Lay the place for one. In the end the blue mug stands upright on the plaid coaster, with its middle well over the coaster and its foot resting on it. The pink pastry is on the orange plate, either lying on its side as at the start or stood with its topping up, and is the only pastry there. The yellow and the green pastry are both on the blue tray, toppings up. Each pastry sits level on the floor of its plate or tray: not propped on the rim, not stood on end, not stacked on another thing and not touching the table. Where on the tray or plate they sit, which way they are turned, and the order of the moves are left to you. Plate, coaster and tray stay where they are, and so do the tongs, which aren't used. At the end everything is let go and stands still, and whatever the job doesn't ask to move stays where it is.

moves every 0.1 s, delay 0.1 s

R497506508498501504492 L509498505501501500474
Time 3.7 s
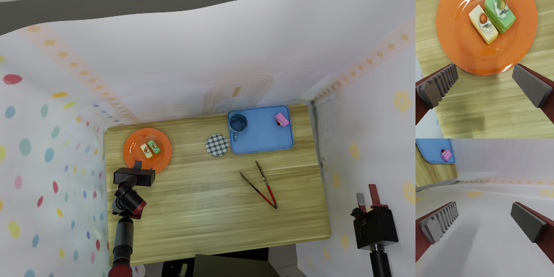C581 R626727244510537592500407537070e591677114 L431808263500596526600502492070e412799224

R492510517497502507492 L519495512502501499474
R487520529494504511500 L533492520502502498483
R484528538492506515500e509482549 L544490527503503498494e511482518
R479532541492506517500e510484554 L550489530504504497500e512479519
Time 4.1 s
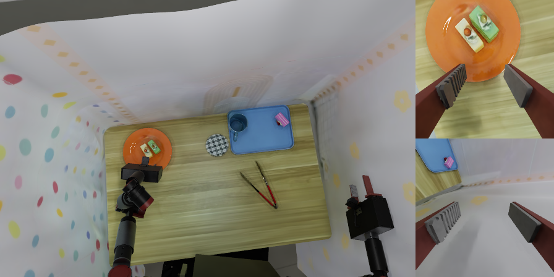C581 R623733253509544589515411543064e591673125 L442807269502596528599501490047e417797227

R476535542492506518500 L552488531504505497500
R473536542492505516500 L554488531504505497500
R471536541492504515500 L553488531504505497500
R469536540493504514500 L553488531505505497500
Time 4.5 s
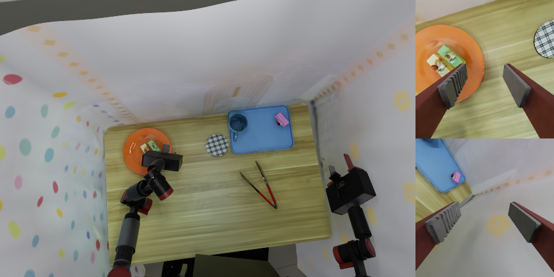C581 R614748270504557582541424550064e593670149 L463803282507595532599498484046e425789234

R468535539494504513500 L552488531505505497500
R466537540494504512500 L553488531505506496500
R466537539493504512500 L552487531506506496500
R466538539493504513500 L552486530506506496500
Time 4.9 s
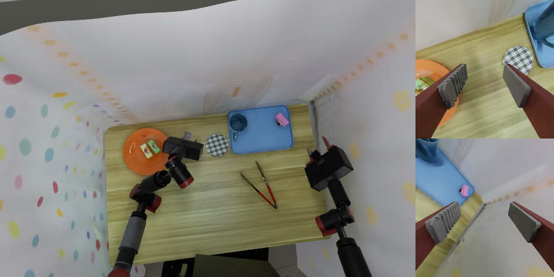C581 R601763287498565576559439553064e593674172 L485799295515592537597495475046e436781239

R466538539494504513500 L552485530506507495500
R468539539494504513500 L552486530507508495500
R470539539494504513500 L552487530508508495500
R475541538493504514500 L552489530508509494500
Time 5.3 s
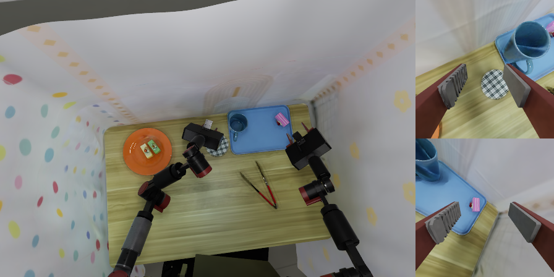C581 R588780304490570570572457554064e595685193 L507794308525587543593491464046e446773241

R479542538493505515500 L551490530508509494500
R489544538492506517500 L542496524507508495500
R497544536492505518500 L532500519506507496500e518495495
R507540529493505516500 L518507511503503497500e513503494
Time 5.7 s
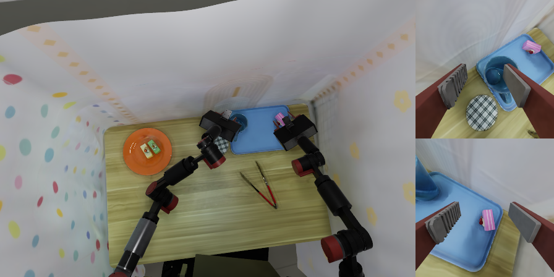C581 R581798320478574563584482551064e604703213 L527792319537580548587489452046e454767241

R514537523493505514500e523548524 L507512503
R509531512495503508500e507534515 L500511502
R502521505499502504500 L497509503
R499509501 L498504503
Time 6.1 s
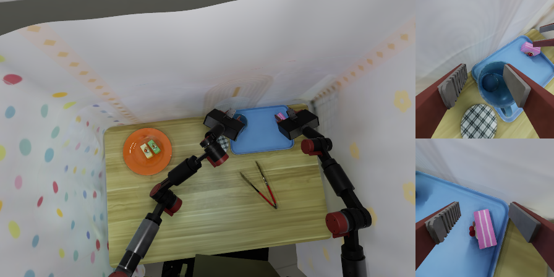C581 R587814328470576558589500546064e614720223 L530796321539578548586488450046e457769239

R497499502 L499501502
R497496502
R497496501
R497497501 L500498501
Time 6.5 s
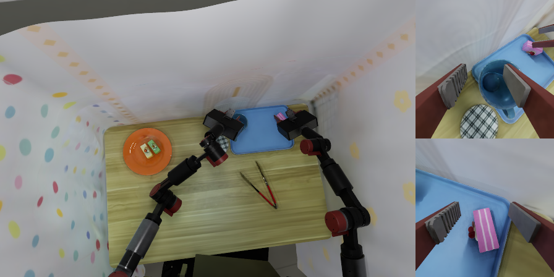C581 R587816328470575558589500546064e615722223 L530797321539578548586488450046e457770239

R497496502 L500498501
R498498501
hold
hold
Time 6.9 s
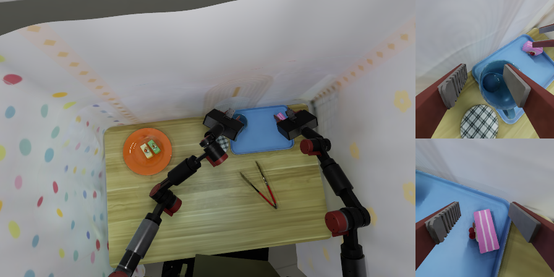C581 R586815328470575559589500546064e615722223 L530797321539578548586488450046e457770239

R500508500 L500507500
R501516499 L500515500
R501519499 L500522499
R500519499 L500525499
R500517500 L500525500
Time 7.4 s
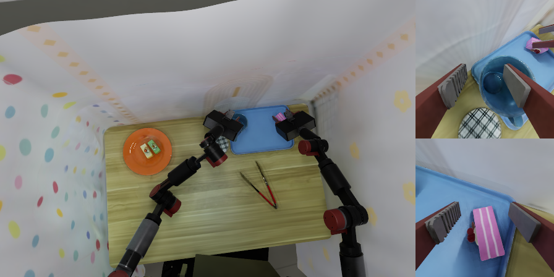C581 R586821328469575559589500546064e615725224 L530803321539578549586488450046e456774238

R500515500 L500522500
R500508500500500500460 L500511500500501500460
R500503500500500500460 L500504500500501500460
R500500500500500500460 L500501500500500500465
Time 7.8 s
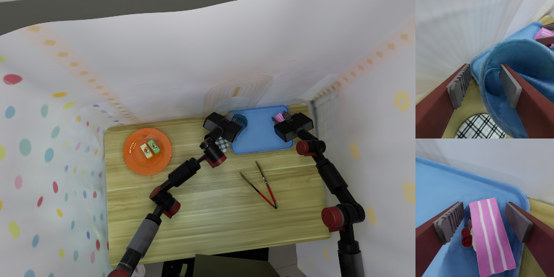C581 R586826328469575558589500546048e615729225 L530811321539578549586488450030e455778236

R499500500500499500460 L500500499500500500477
R499500500500499500471 L500500499500500500489
R500500500500500500471 L500500500500499500492
R500500500500500500471 L500500500500500500492
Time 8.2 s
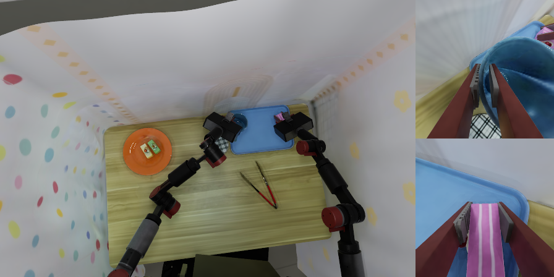C581 R585825328469575559588500547030e615729225 L530811321539578549586488449010e455778236

R500500500 L500500500500500500492
R500492500 L500492500
R500484500e494487497 L500483500
R500481500e493486497 L500481500
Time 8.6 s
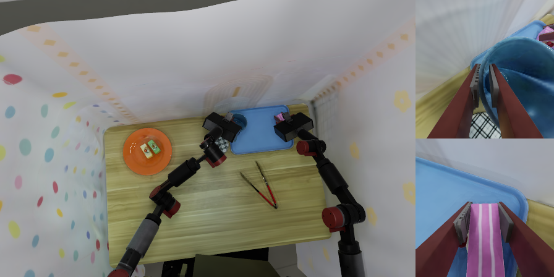C581 R586824328469575558588500547030e615728225 L529810321538579548586489450010e455777237

R500482500 L501482500
R499490500 L501490500
R499498501 L501497500
R500500500 L500500500
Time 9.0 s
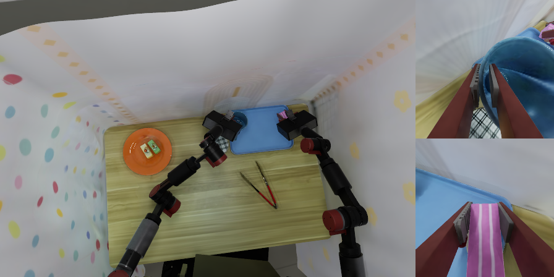C581 R587818328469575559589500546030e614723224 L529804321538579549586489450010e456774238

hold
hold
hold
R490500498500498500490 L495499495500495500492
R480500496500496500490 L489499490500490500492
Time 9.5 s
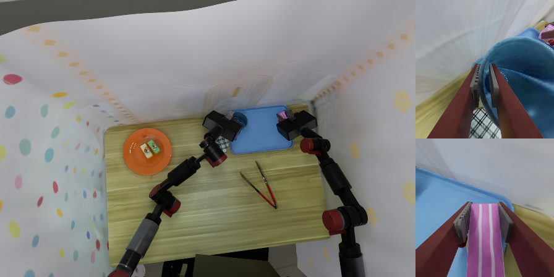C581 R586818328469575559588500547030e613724224 L528804321538579549587489452010e456775237

R466499491500492500490 L481501482500484501492
R454498488500488500490 L476501476500478501492
R446498486500486500490 L474501474500476500492
R444499485500486500490 L474502473500475500492
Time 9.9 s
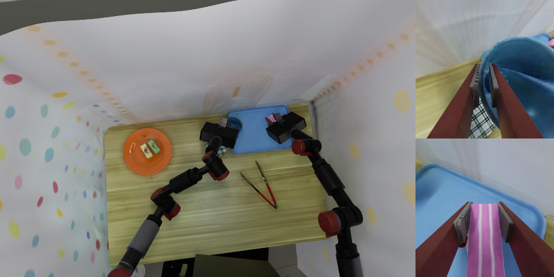C581 R570818324461575554581500559030e609724224 L520804313522579557597489477010e456783234

R446504486499488500490 L473502473500475501492
R450509487499490500490 L474502472500476501492
R466514491500494500490 L474504472500477500492
R480516495500497500490 L475506473500478500492
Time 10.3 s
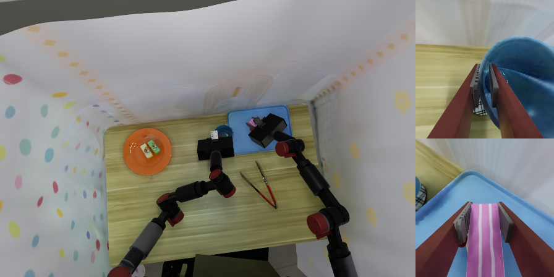C581 R549820318453575546570500571030e601728224 L509804301499579562598489515010e461789229

R492514497 L483510481500485501492
R498512499 L490514488500492501492
R500507500500500500517 L495514495500496500492
R500503500500500500517 L498512499
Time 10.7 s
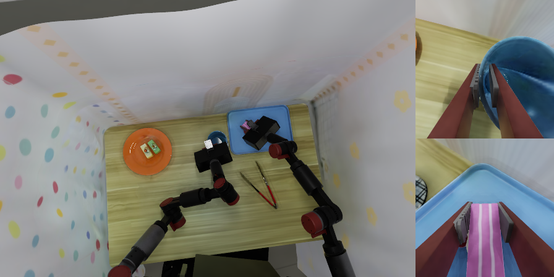C581 R545825317452575545569501573031e599733224 L503809293487579560594490533010e463793225

R500500500500500500514 L499507500500500500524
L500503500500500500524
L500500500500500500517e504503495
L500500500500500500505e504502496
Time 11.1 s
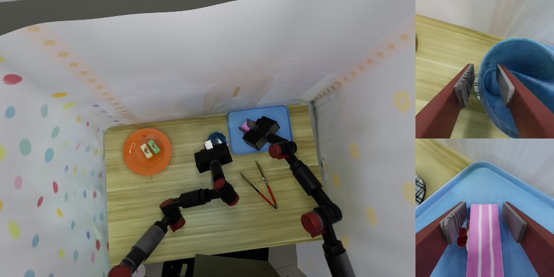C581 R545826317452575545569501573046e599733224 L503810294487578561593489534030e463794224

hold
hold
hold
hold
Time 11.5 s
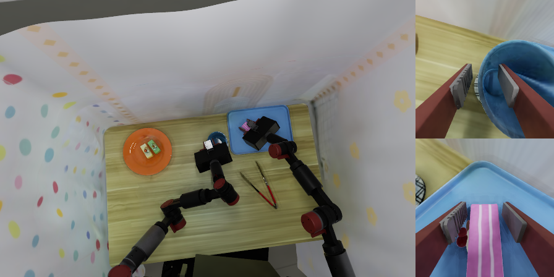C581 R545826317452575545569501573046e599733224 L503810294487578561593489534032e464794223

R499489499 L499488500
R498478498 L499476500
R506469497500501500500 L498465500500502501538
R514466495499502499500 L495461499499504501538
R529468483496505497500 L481464498496514502528
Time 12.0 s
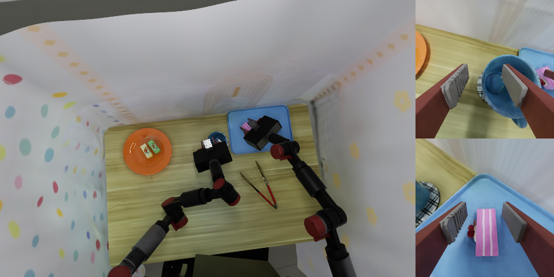C581 R546816315452576545569501572046e599724222 L502800293487579561594491532048e464790226

R540472471494508495500 L467469497494524504516
R547477468493510494500 L455482497493527505500
R549482467492511494500 L452492497492529505500
R549486466491511494500 L450503497492528505500
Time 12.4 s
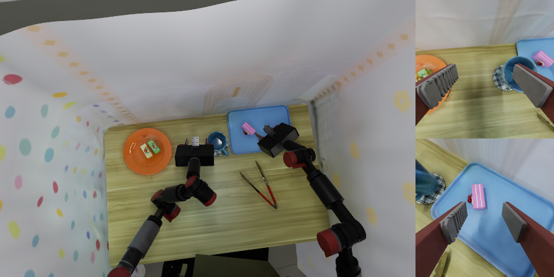C581 R563806304464583542578502563046e602705214 L488789292504584554600498496070e453786233

R549488466491511494500 L448509496492528504500
R550489465492510494500 L448515496492527504500
R549488465493509495500 L450519497493525505500
R546486468495507496500e499478478 L451522498493525505500
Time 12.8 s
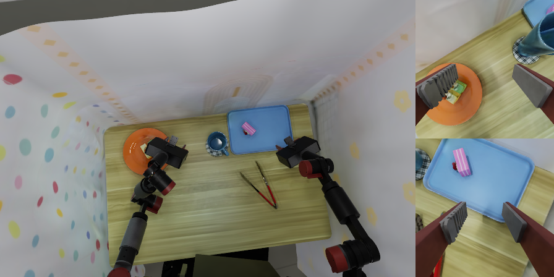C581 R585802289478591536587501550046e603692204 L466793290518590539589502455070e432787235

R545487468495506496500e499481480 L449524498493525504500
R533491477497505498500 L454525499493522503500
R522494485498503499500 L460525500494518503500
R511497493 L477522500497510502500
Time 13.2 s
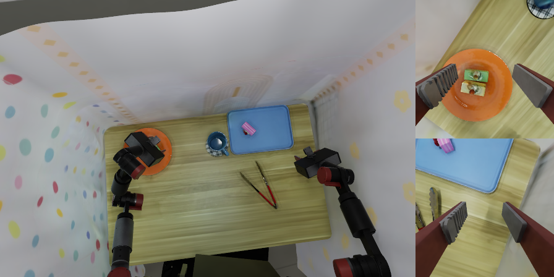C581 R602797277485594531591500542046e604685197 L446804289524595522567500426070e414788232

R503499498e492501499 L490519499499503501500
Re489502500 L496515502
L496512505
L497506503
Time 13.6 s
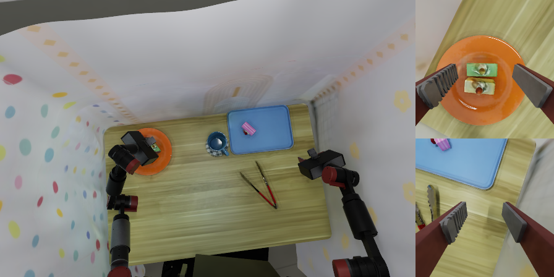C581 R604796276485594531591501541046e603684196 L442811290524595519562500422070e409790230

hold
hold
hold
L500513501500502500500
L499526501500503500500
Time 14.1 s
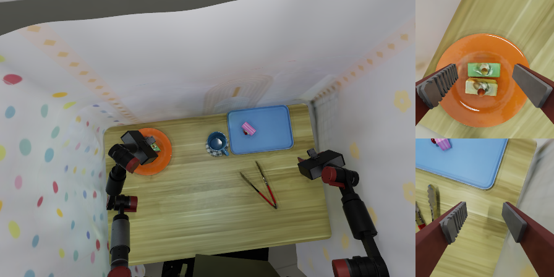C581 R604796276485594531591501541046e603684197 L441813290524595519562500421070e408791229

L498527500
L499523500
L500520500
L500517499
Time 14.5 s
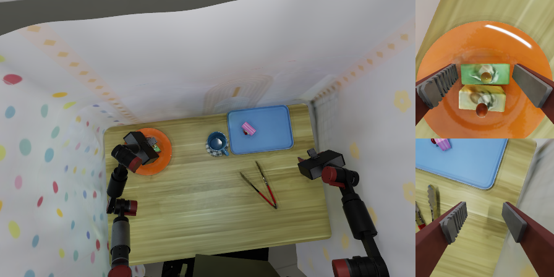C581 R604796276485594531591501541046e603684197 L441823290525595518560500420070e407795225

L500510500499500500460
L500503500499500500460
L500500500500500500460
L500500500500500500460
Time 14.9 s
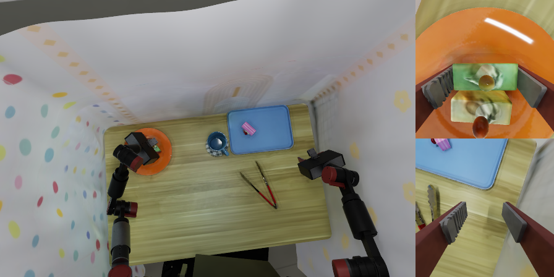C581 R604796276485594531591501541046e603684197 L441826290524595517560499420064e407797224

L500500500500500500460
L500491500
L500483500
L500483500
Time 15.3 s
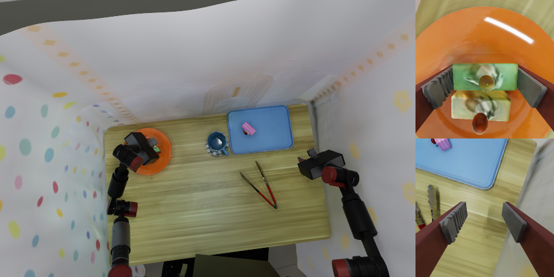C581 R604796276485594531591501541046e603684196 L441825290524596517560499420064e407796224

L500484500
L500490500
L500497501
hold
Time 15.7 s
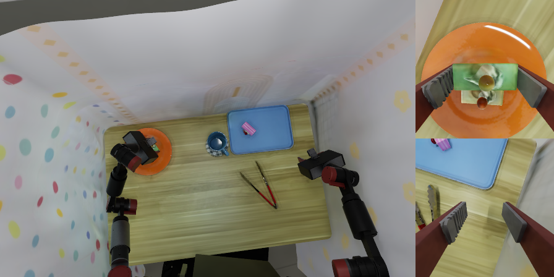C581 R604796276485594531591501541046e603684197 L441820290524596517560499420064e407793227

hold
L510494500
L519489500
L535481500
L547475500
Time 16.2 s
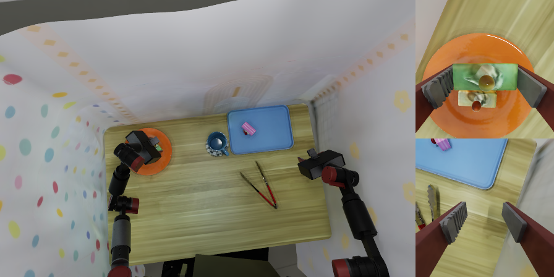C581 R604796276485594531591501541046e603684197 L446816290524596517561499421064e411792229

L555472501
L557471501
L559472501
L560475501
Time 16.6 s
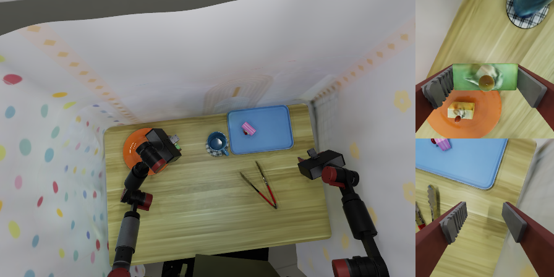C581 R604796276485594531591501541046e603684197 L469805291524596517561499420064e426784237

L559477502
L562478502
L562480502
L561482502
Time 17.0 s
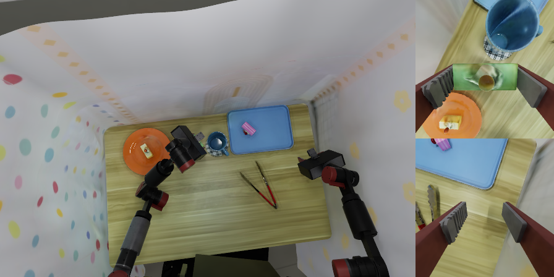C581 R604796276485594531591501541046e603684197 L495796292524596517561499420064e444773241

L564487502
L565491503
L561502504
L556513504
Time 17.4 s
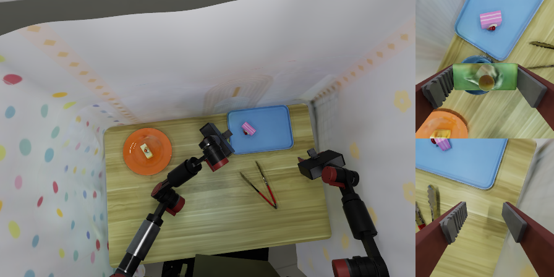C581 R604796276485594531591501541046e603684197 L522792294524596517561499420064e462760239

L546530505
L536544506
L523552505
L512554506500501500490
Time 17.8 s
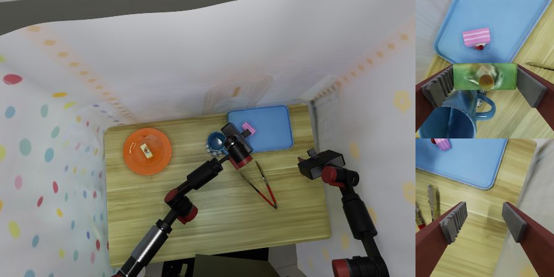C581 R604796276485594531591501541046e603684197 L539806296524595517561499421064e474753234

L507545503
L503531501
L501523500
L500514500
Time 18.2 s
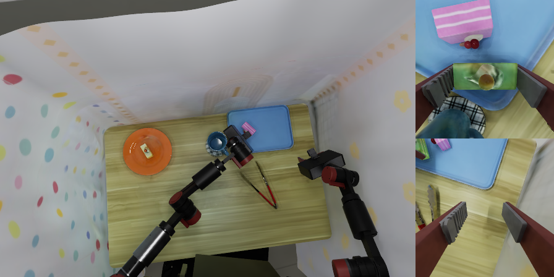C581 R604796276485594531591501541046e603684197 L542824298524596517560499420064e477756232

L500508500501500500514
L500503500500500500507
L500501500500500500505e501497500
hold
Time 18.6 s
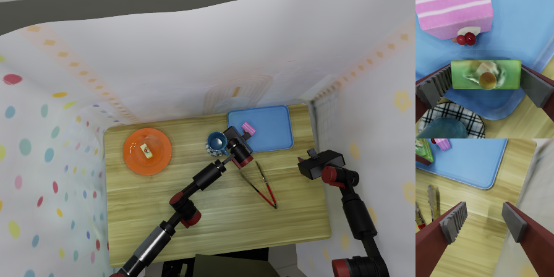C581 R604796276485594531591501541046e603684197 L542827297524596517560500420072e477758232

hold
hold
hold
hold
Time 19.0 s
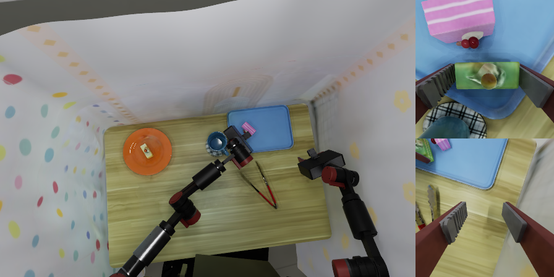C581 R604796276485594531591501541046e603684197 L542826298524595518560500420072e477757232

hold
L500489500
L500479500
L497472504500497500473
L494467509501495500473
L486472519503485500482
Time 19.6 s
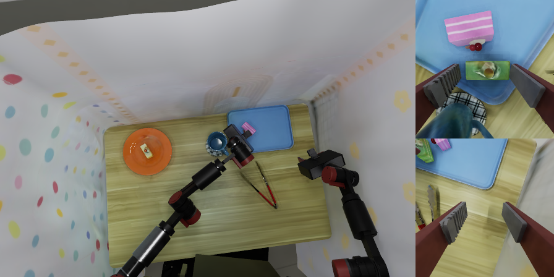C581 R604796276485594531591501541046e603684197 L542818299524595518562500421057e477754232

L479480527504475499493
L473489531505470499500
L470493531505467499500
L469494526506465500500
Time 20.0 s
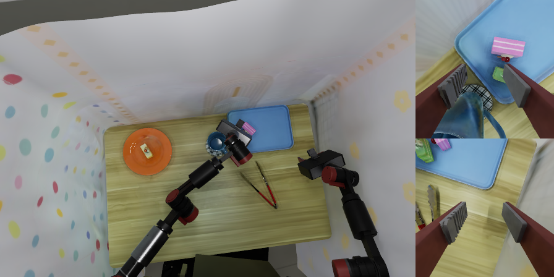C581 R604796276485594531591501541046e603684197 L532810309515594531587502451046e475752234

L469493521506464500500
L465492511506465500500
L462490503506467499500
L455494493505472500500
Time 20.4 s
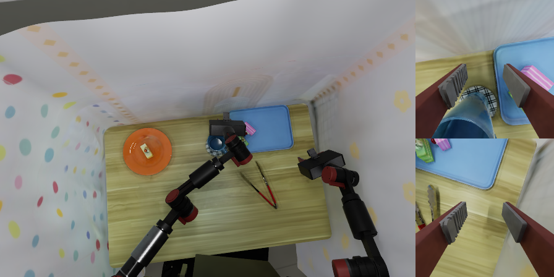C581 R604796276485594531591501541046e603684197 L518806317495590543600503504045e473753234

L449495487504475500500
L444499482503480500500
L442500481502485500500
L440502479501489500500
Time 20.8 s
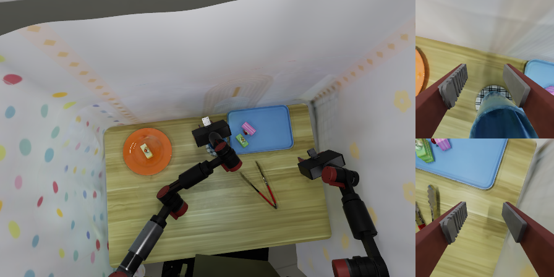C581 R604796276485594531591501541046e603684197 L496804310481588544593501538045e462769237

L441502478501492500500
L440504478501493500500
L439504478501494500500
L439504478500495500500
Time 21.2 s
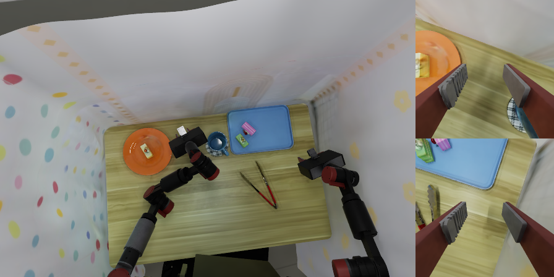C581 R604796276485594531591501541046e603684197 L471804301476587543587500549045e447783236

L439505478500496500500
L440507477500497500500
L440509477500497501500
L449511481
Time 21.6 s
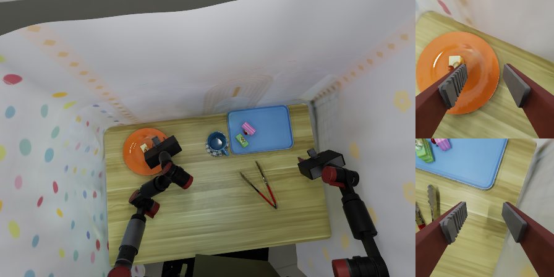C581 R604796276485594531591501541046e603684197 L446806291474587542585500553045e430793232

L460513485
L478514491
L492515496
L498509499
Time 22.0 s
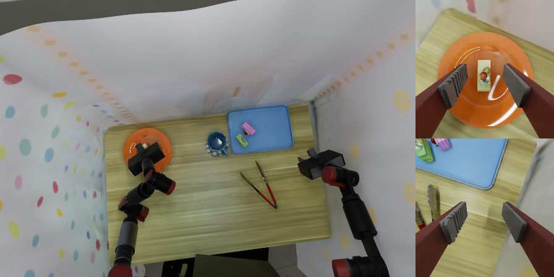C581 R604796276485594531591501541046e603684197 L432811286473587542584500554045e419800226

L499503500e495499499
Le495498501
hold
hold
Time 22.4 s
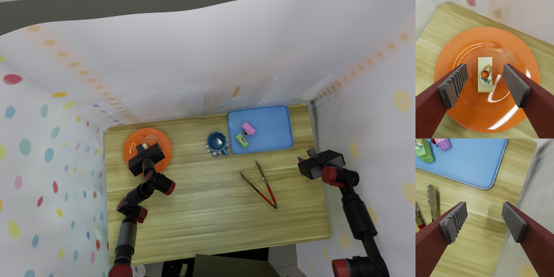C581 R604796276485594531591501541046e603684197 L431813285472587541584501554045e417801224

hold
L500510500
L499519501
L499522500
L500522499
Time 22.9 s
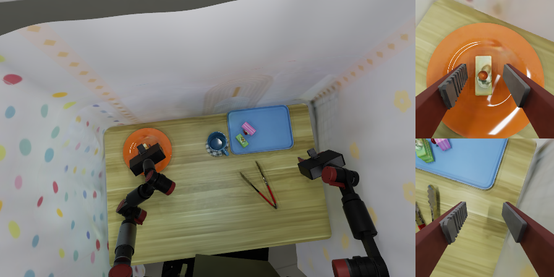C581 R604796276485594531591501541046e603684197 L432818286473587542584500554045e416803222

L500519500
L500517500
L499510499500500500460
L499503500500500500460
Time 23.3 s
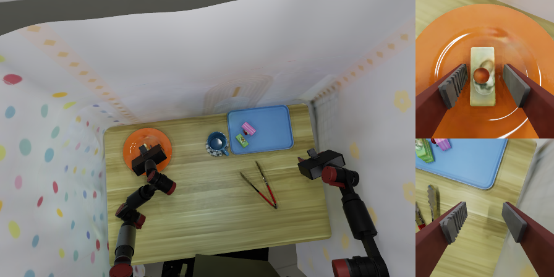C581 R604796276485594531591501541046e603684197 L432825286473587542584500554040e415806218

L500500500500500500465
L500499500500500500474
L500500500500500500475
L500500500500500500475
L500492500
L500483500
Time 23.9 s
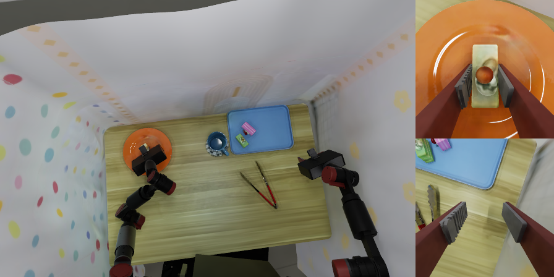C581 R604796276485594531591501541046e603684197 L431825286473587542584500554027e415806218

L500481501
L501483501
L500491500
L500498500
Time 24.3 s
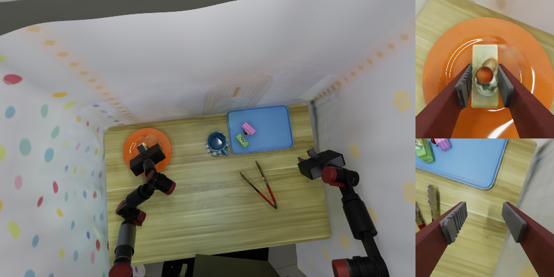C581 R604796276485594531591501541046e603684197 L431819286472587542584501554027e416804221

hold
hold
L509495501500503500490
L519489502500505500490
L534481503500509500490
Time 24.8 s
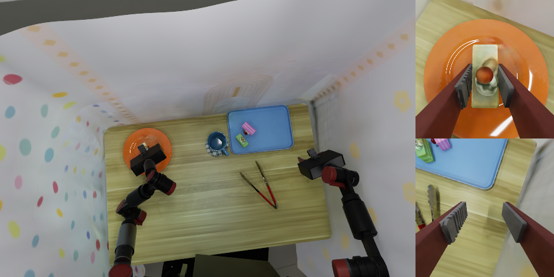C581 R604796276485594531591501541046e603684197 L433817286473587542585501552027e417802223

L544476504500513500490
L552473505500515499490
L556473505500516499490
L558475503501517500490
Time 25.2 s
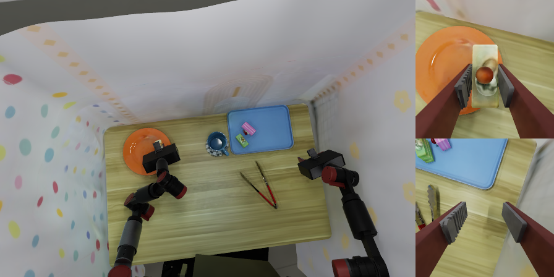C581 R604796276485594531591501541046e603684197 L453807288483587546594500535027e428796230

L557477502501516500490
L559480500500516500490
L559483499500517500490
L559486498500517500490
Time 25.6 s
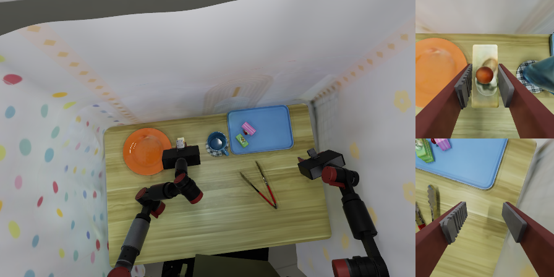C581 R604796276485594531591501541046e603684197 L477799289494587549599500511027e441788235

L561488496500517499490
L562492495500517499490
L561495495500517500490
L561498496500518500490
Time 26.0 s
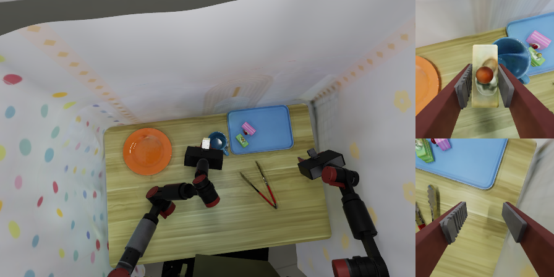C581 R604796276485594531591501541046e603684197 L503795288508587549599500485027e453781236

L561500497500518500490
L558504499500518500490
L560507500501520499490
L557512504500521499490
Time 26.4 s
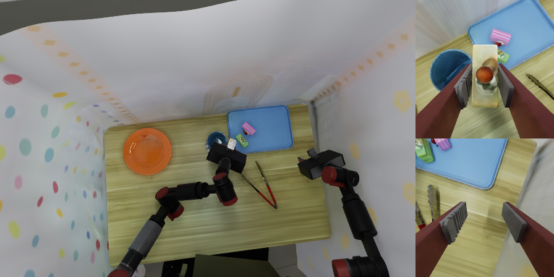C581 R604796276485594531591501541046e603684197 L529796287521587545591500458027e462775235

L554517507500522500490
L550524512500522500490
L546529515500521499490
L537535516500519499490
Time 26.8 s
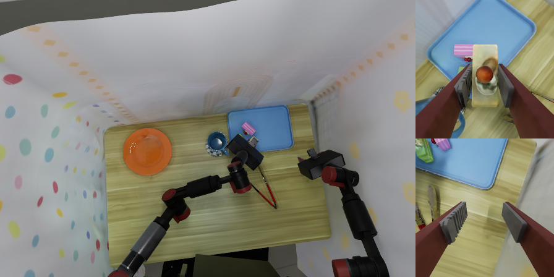C581 R604796276485594531591501541046e603684197 L551806292534587535571500430027e470769234

L530541516500517500490
L518536510499510500490
L510527504500504499490
L503521502
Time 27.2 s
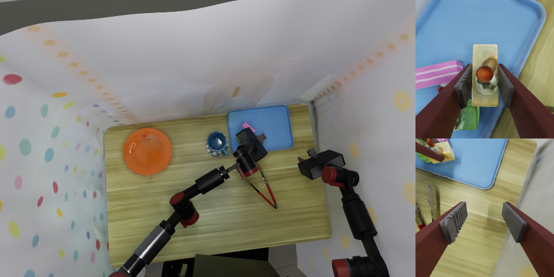C581 R604796276485594531591501541046e603684197 L561820297541587527556500417027e477762231

L501515500
L500508499500500500516
L500502500500500500516
L500500500500500500513
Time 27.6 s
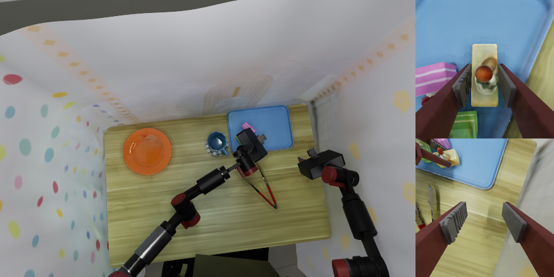C581 R604796276485594531591501541046e603684197 L563826298542586527555500416035e478763230

hold
hold
hold
hold
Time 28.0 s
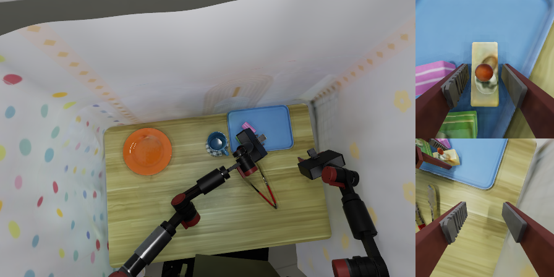C581 R604796276485594531591501541046e603684197 L563826298542587527555500416042e478763230

L499490501
L498479502
L495469505500498500528
L492464507500496499528
L487467515503489497519
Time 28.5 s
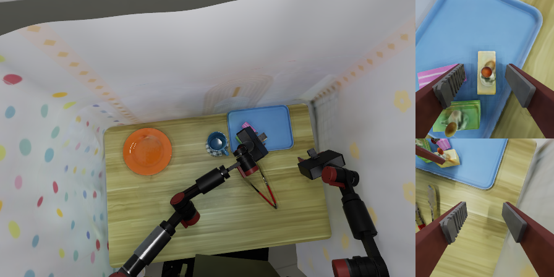C581 R604796276485594531591501541046e603684197 L561817298541587528556500417058e477761231

L480474522504483495506
L480490525504486496500
L482503528503490497500
L490512517501494499500
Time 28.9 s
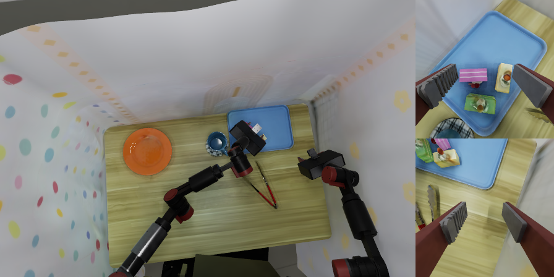C581 R604796276485594531591501541046e603684197 L554808308540582541572500430070e471764234

L496517506
L498514503
L496511504
L498505502
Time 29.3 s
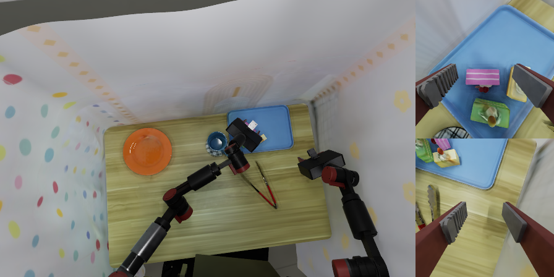C581 R604796276485594531591501541046e603684197 L552813311539582542574499433070e470766234

hold
hold
hold
L499511501501501500500
L500521501501502500500
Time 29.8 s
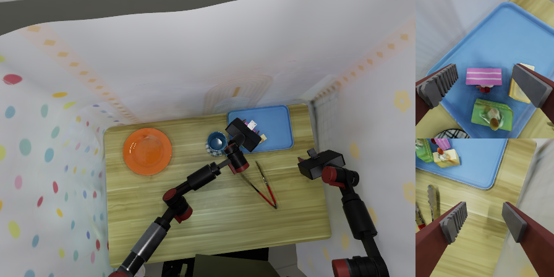C581 R604796276485594531591501541046e603684197 L552815312539582542574500433070e470767234

L499523500
L499520500
L500517500
L500515500
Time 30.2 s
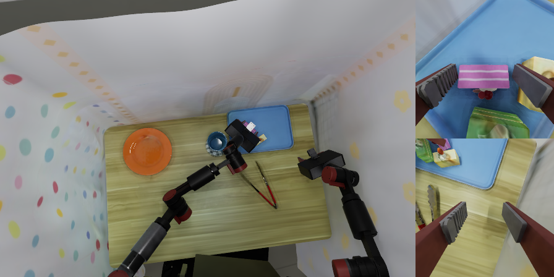C581 R604796276485594531591501541046e603684197 L551823312540581542573500432070e469771233

L500508500500501500460
L500503500499501500460
L500500500500500500460
L500500499500499500460
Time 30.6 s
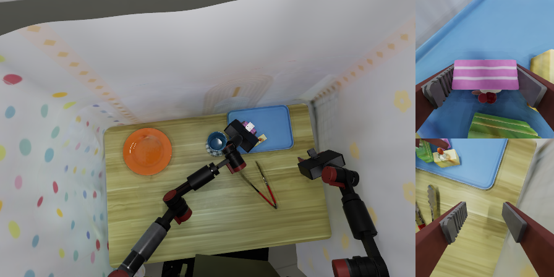C581 R604796276485594531591501541046e603684197 L551827313540582542573500431064e470771233

L500501499500500500460
L500492500
L500483500
L500482500
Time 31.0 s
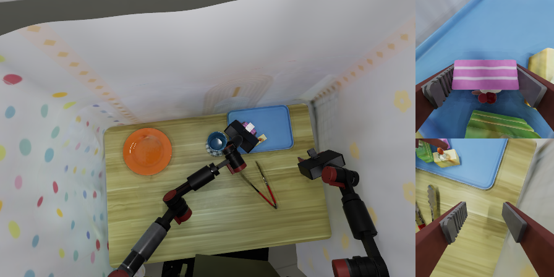C581 R604796276485594531591501541046e603684197 L551825312539582542573500431064e469771233

L500484500
L500491500
L500497500
hold
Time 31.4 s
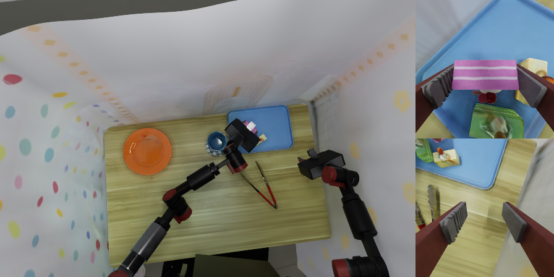C581 R604796276485594531591501541046e603684197 L551820312539582542573500431064e469769234

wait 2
L495491501500496499490
L490481503500493500490
L479468506500488500490
L470458507500483500490
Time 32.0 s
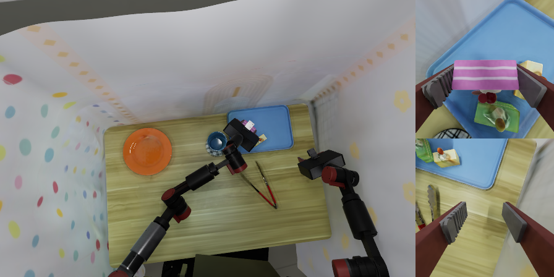C581 R604796276485594531591501541046e603684197 L548814312536582544578499437064e468769235

L459461506500480501490
L453464504501477500490
L447475500501476500490
L444485495500476501490e491515499
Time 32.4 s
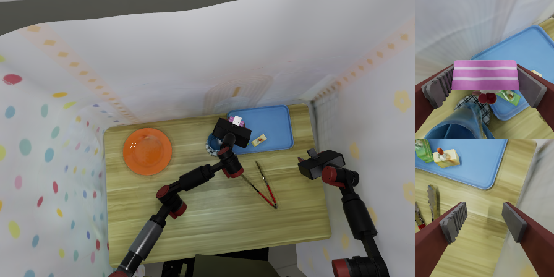C581 R604796276485594531591501541046e603684197 L530798314521582554594499465064e463768237

L441493491500476501490e491520497
L442497487500477500490
L442502486500479500490
L441505484500479500490
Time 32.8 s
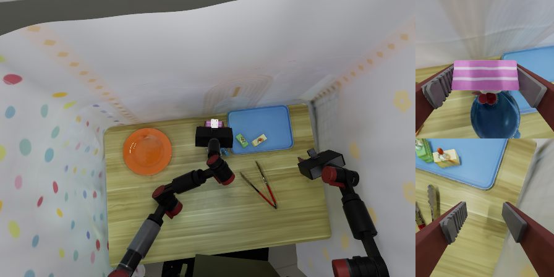C581 R604796276485594531591501541046e603684197 L505794310501582558600500500064e458775237

L442509483499479500490
L441511483499480501490
L441515483500480501490
L441518482500480500490
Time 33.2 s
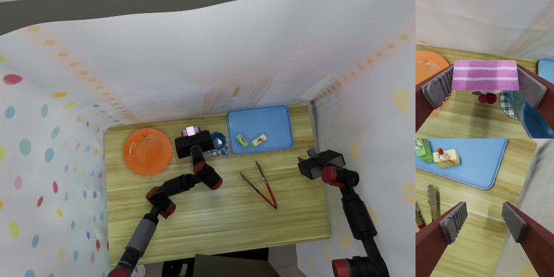C581 R604796276485594531591501541046e603684197 L481798302482582555595500530064e450784235

L442521482500481500490
L443523483500481500490
L444526483500482500490
L444528483500482501490
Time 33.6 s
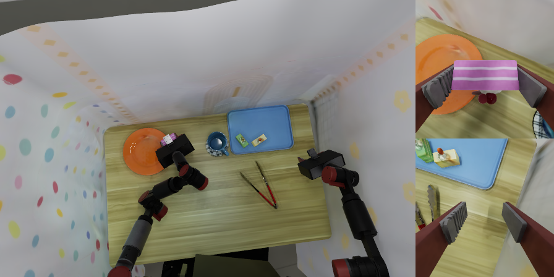C581 R604796276485594531591501541046e603684197 L459805296470582549585500553064e441793231

L447531483499483501490
L450532484500485500490
L464528489500489500490
L477524493500493500490
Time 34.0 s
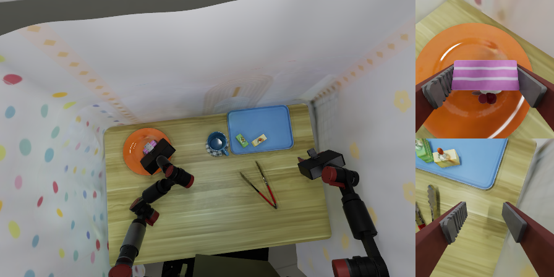C581 R604796276485594531591501541046e603684197 L435819288457582539568501574064e430804223

L490519496500497500490
L497515498
L500508499500500500514
L500502500500500500507
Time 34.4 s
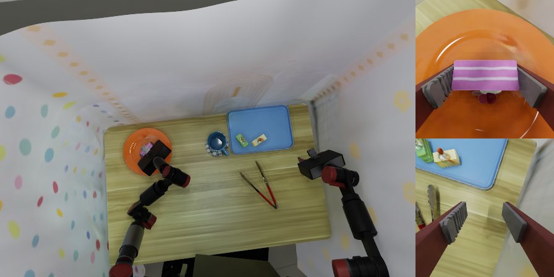C581 R604796276485594531591501541046e603684197 L431826287456582537564500576064e427807219

L500500500500499500505
hold
hold
hold
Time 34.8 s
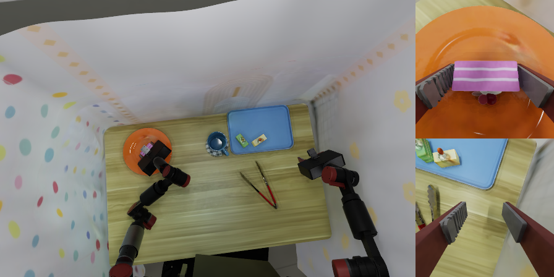C581 R604796276485594531591501541046e603684197 L431827287456582536564500577072e427807219

hold
L499490499
L498480499
L502471497500503500500
L506465494500505500500
L513469487501512500500
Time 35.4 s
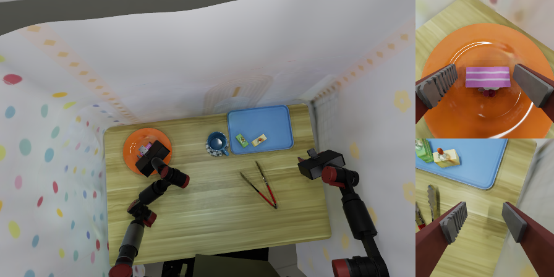C581 R604796276485594531591501541046e603684197 L431818285456582537565501576072e427805222

L520475481500519500500
L516485483500515500500
L511492487500509500500
L505497493500504500500
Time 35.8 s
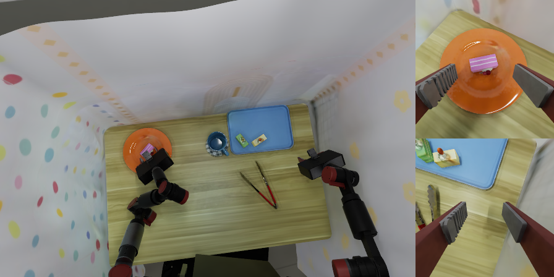C581 R604796276485594531591501541046e603684197 L438808279465582546580500560072e428803224

L501500498
hold
hold
hold
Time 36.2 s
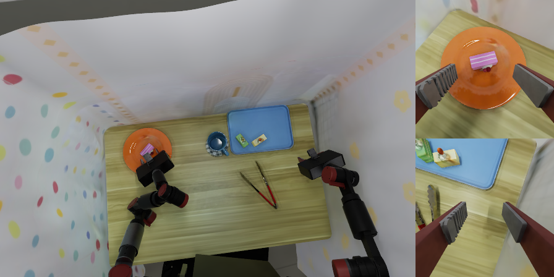C581 R604796276485594531591501541046e603684197 L439808278466582547581500558072e428803224

hold
hold
hold
hold
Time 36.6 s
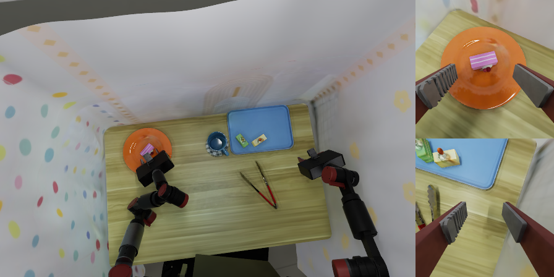C581 R604796276485594531591501541046e603684197 L439808278466582547581500558072e428803224

hold
hold
hold
hold
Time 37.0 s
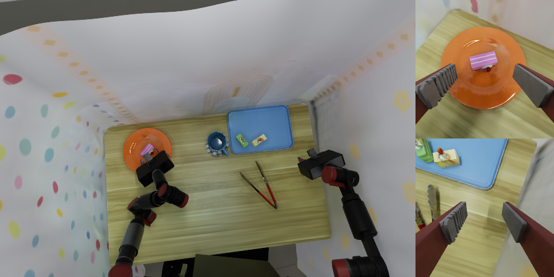C581 R604796276485594531591501541046e603684197 L439808278466582547581500558072e428803224

hold
hold
hold
hold
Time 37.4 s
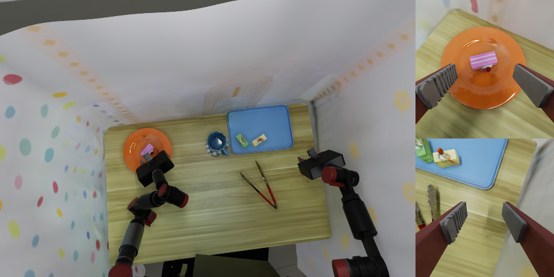C581 R604796276485594531591501541046e603684197 L439808278466582547581500558072e428803224

done
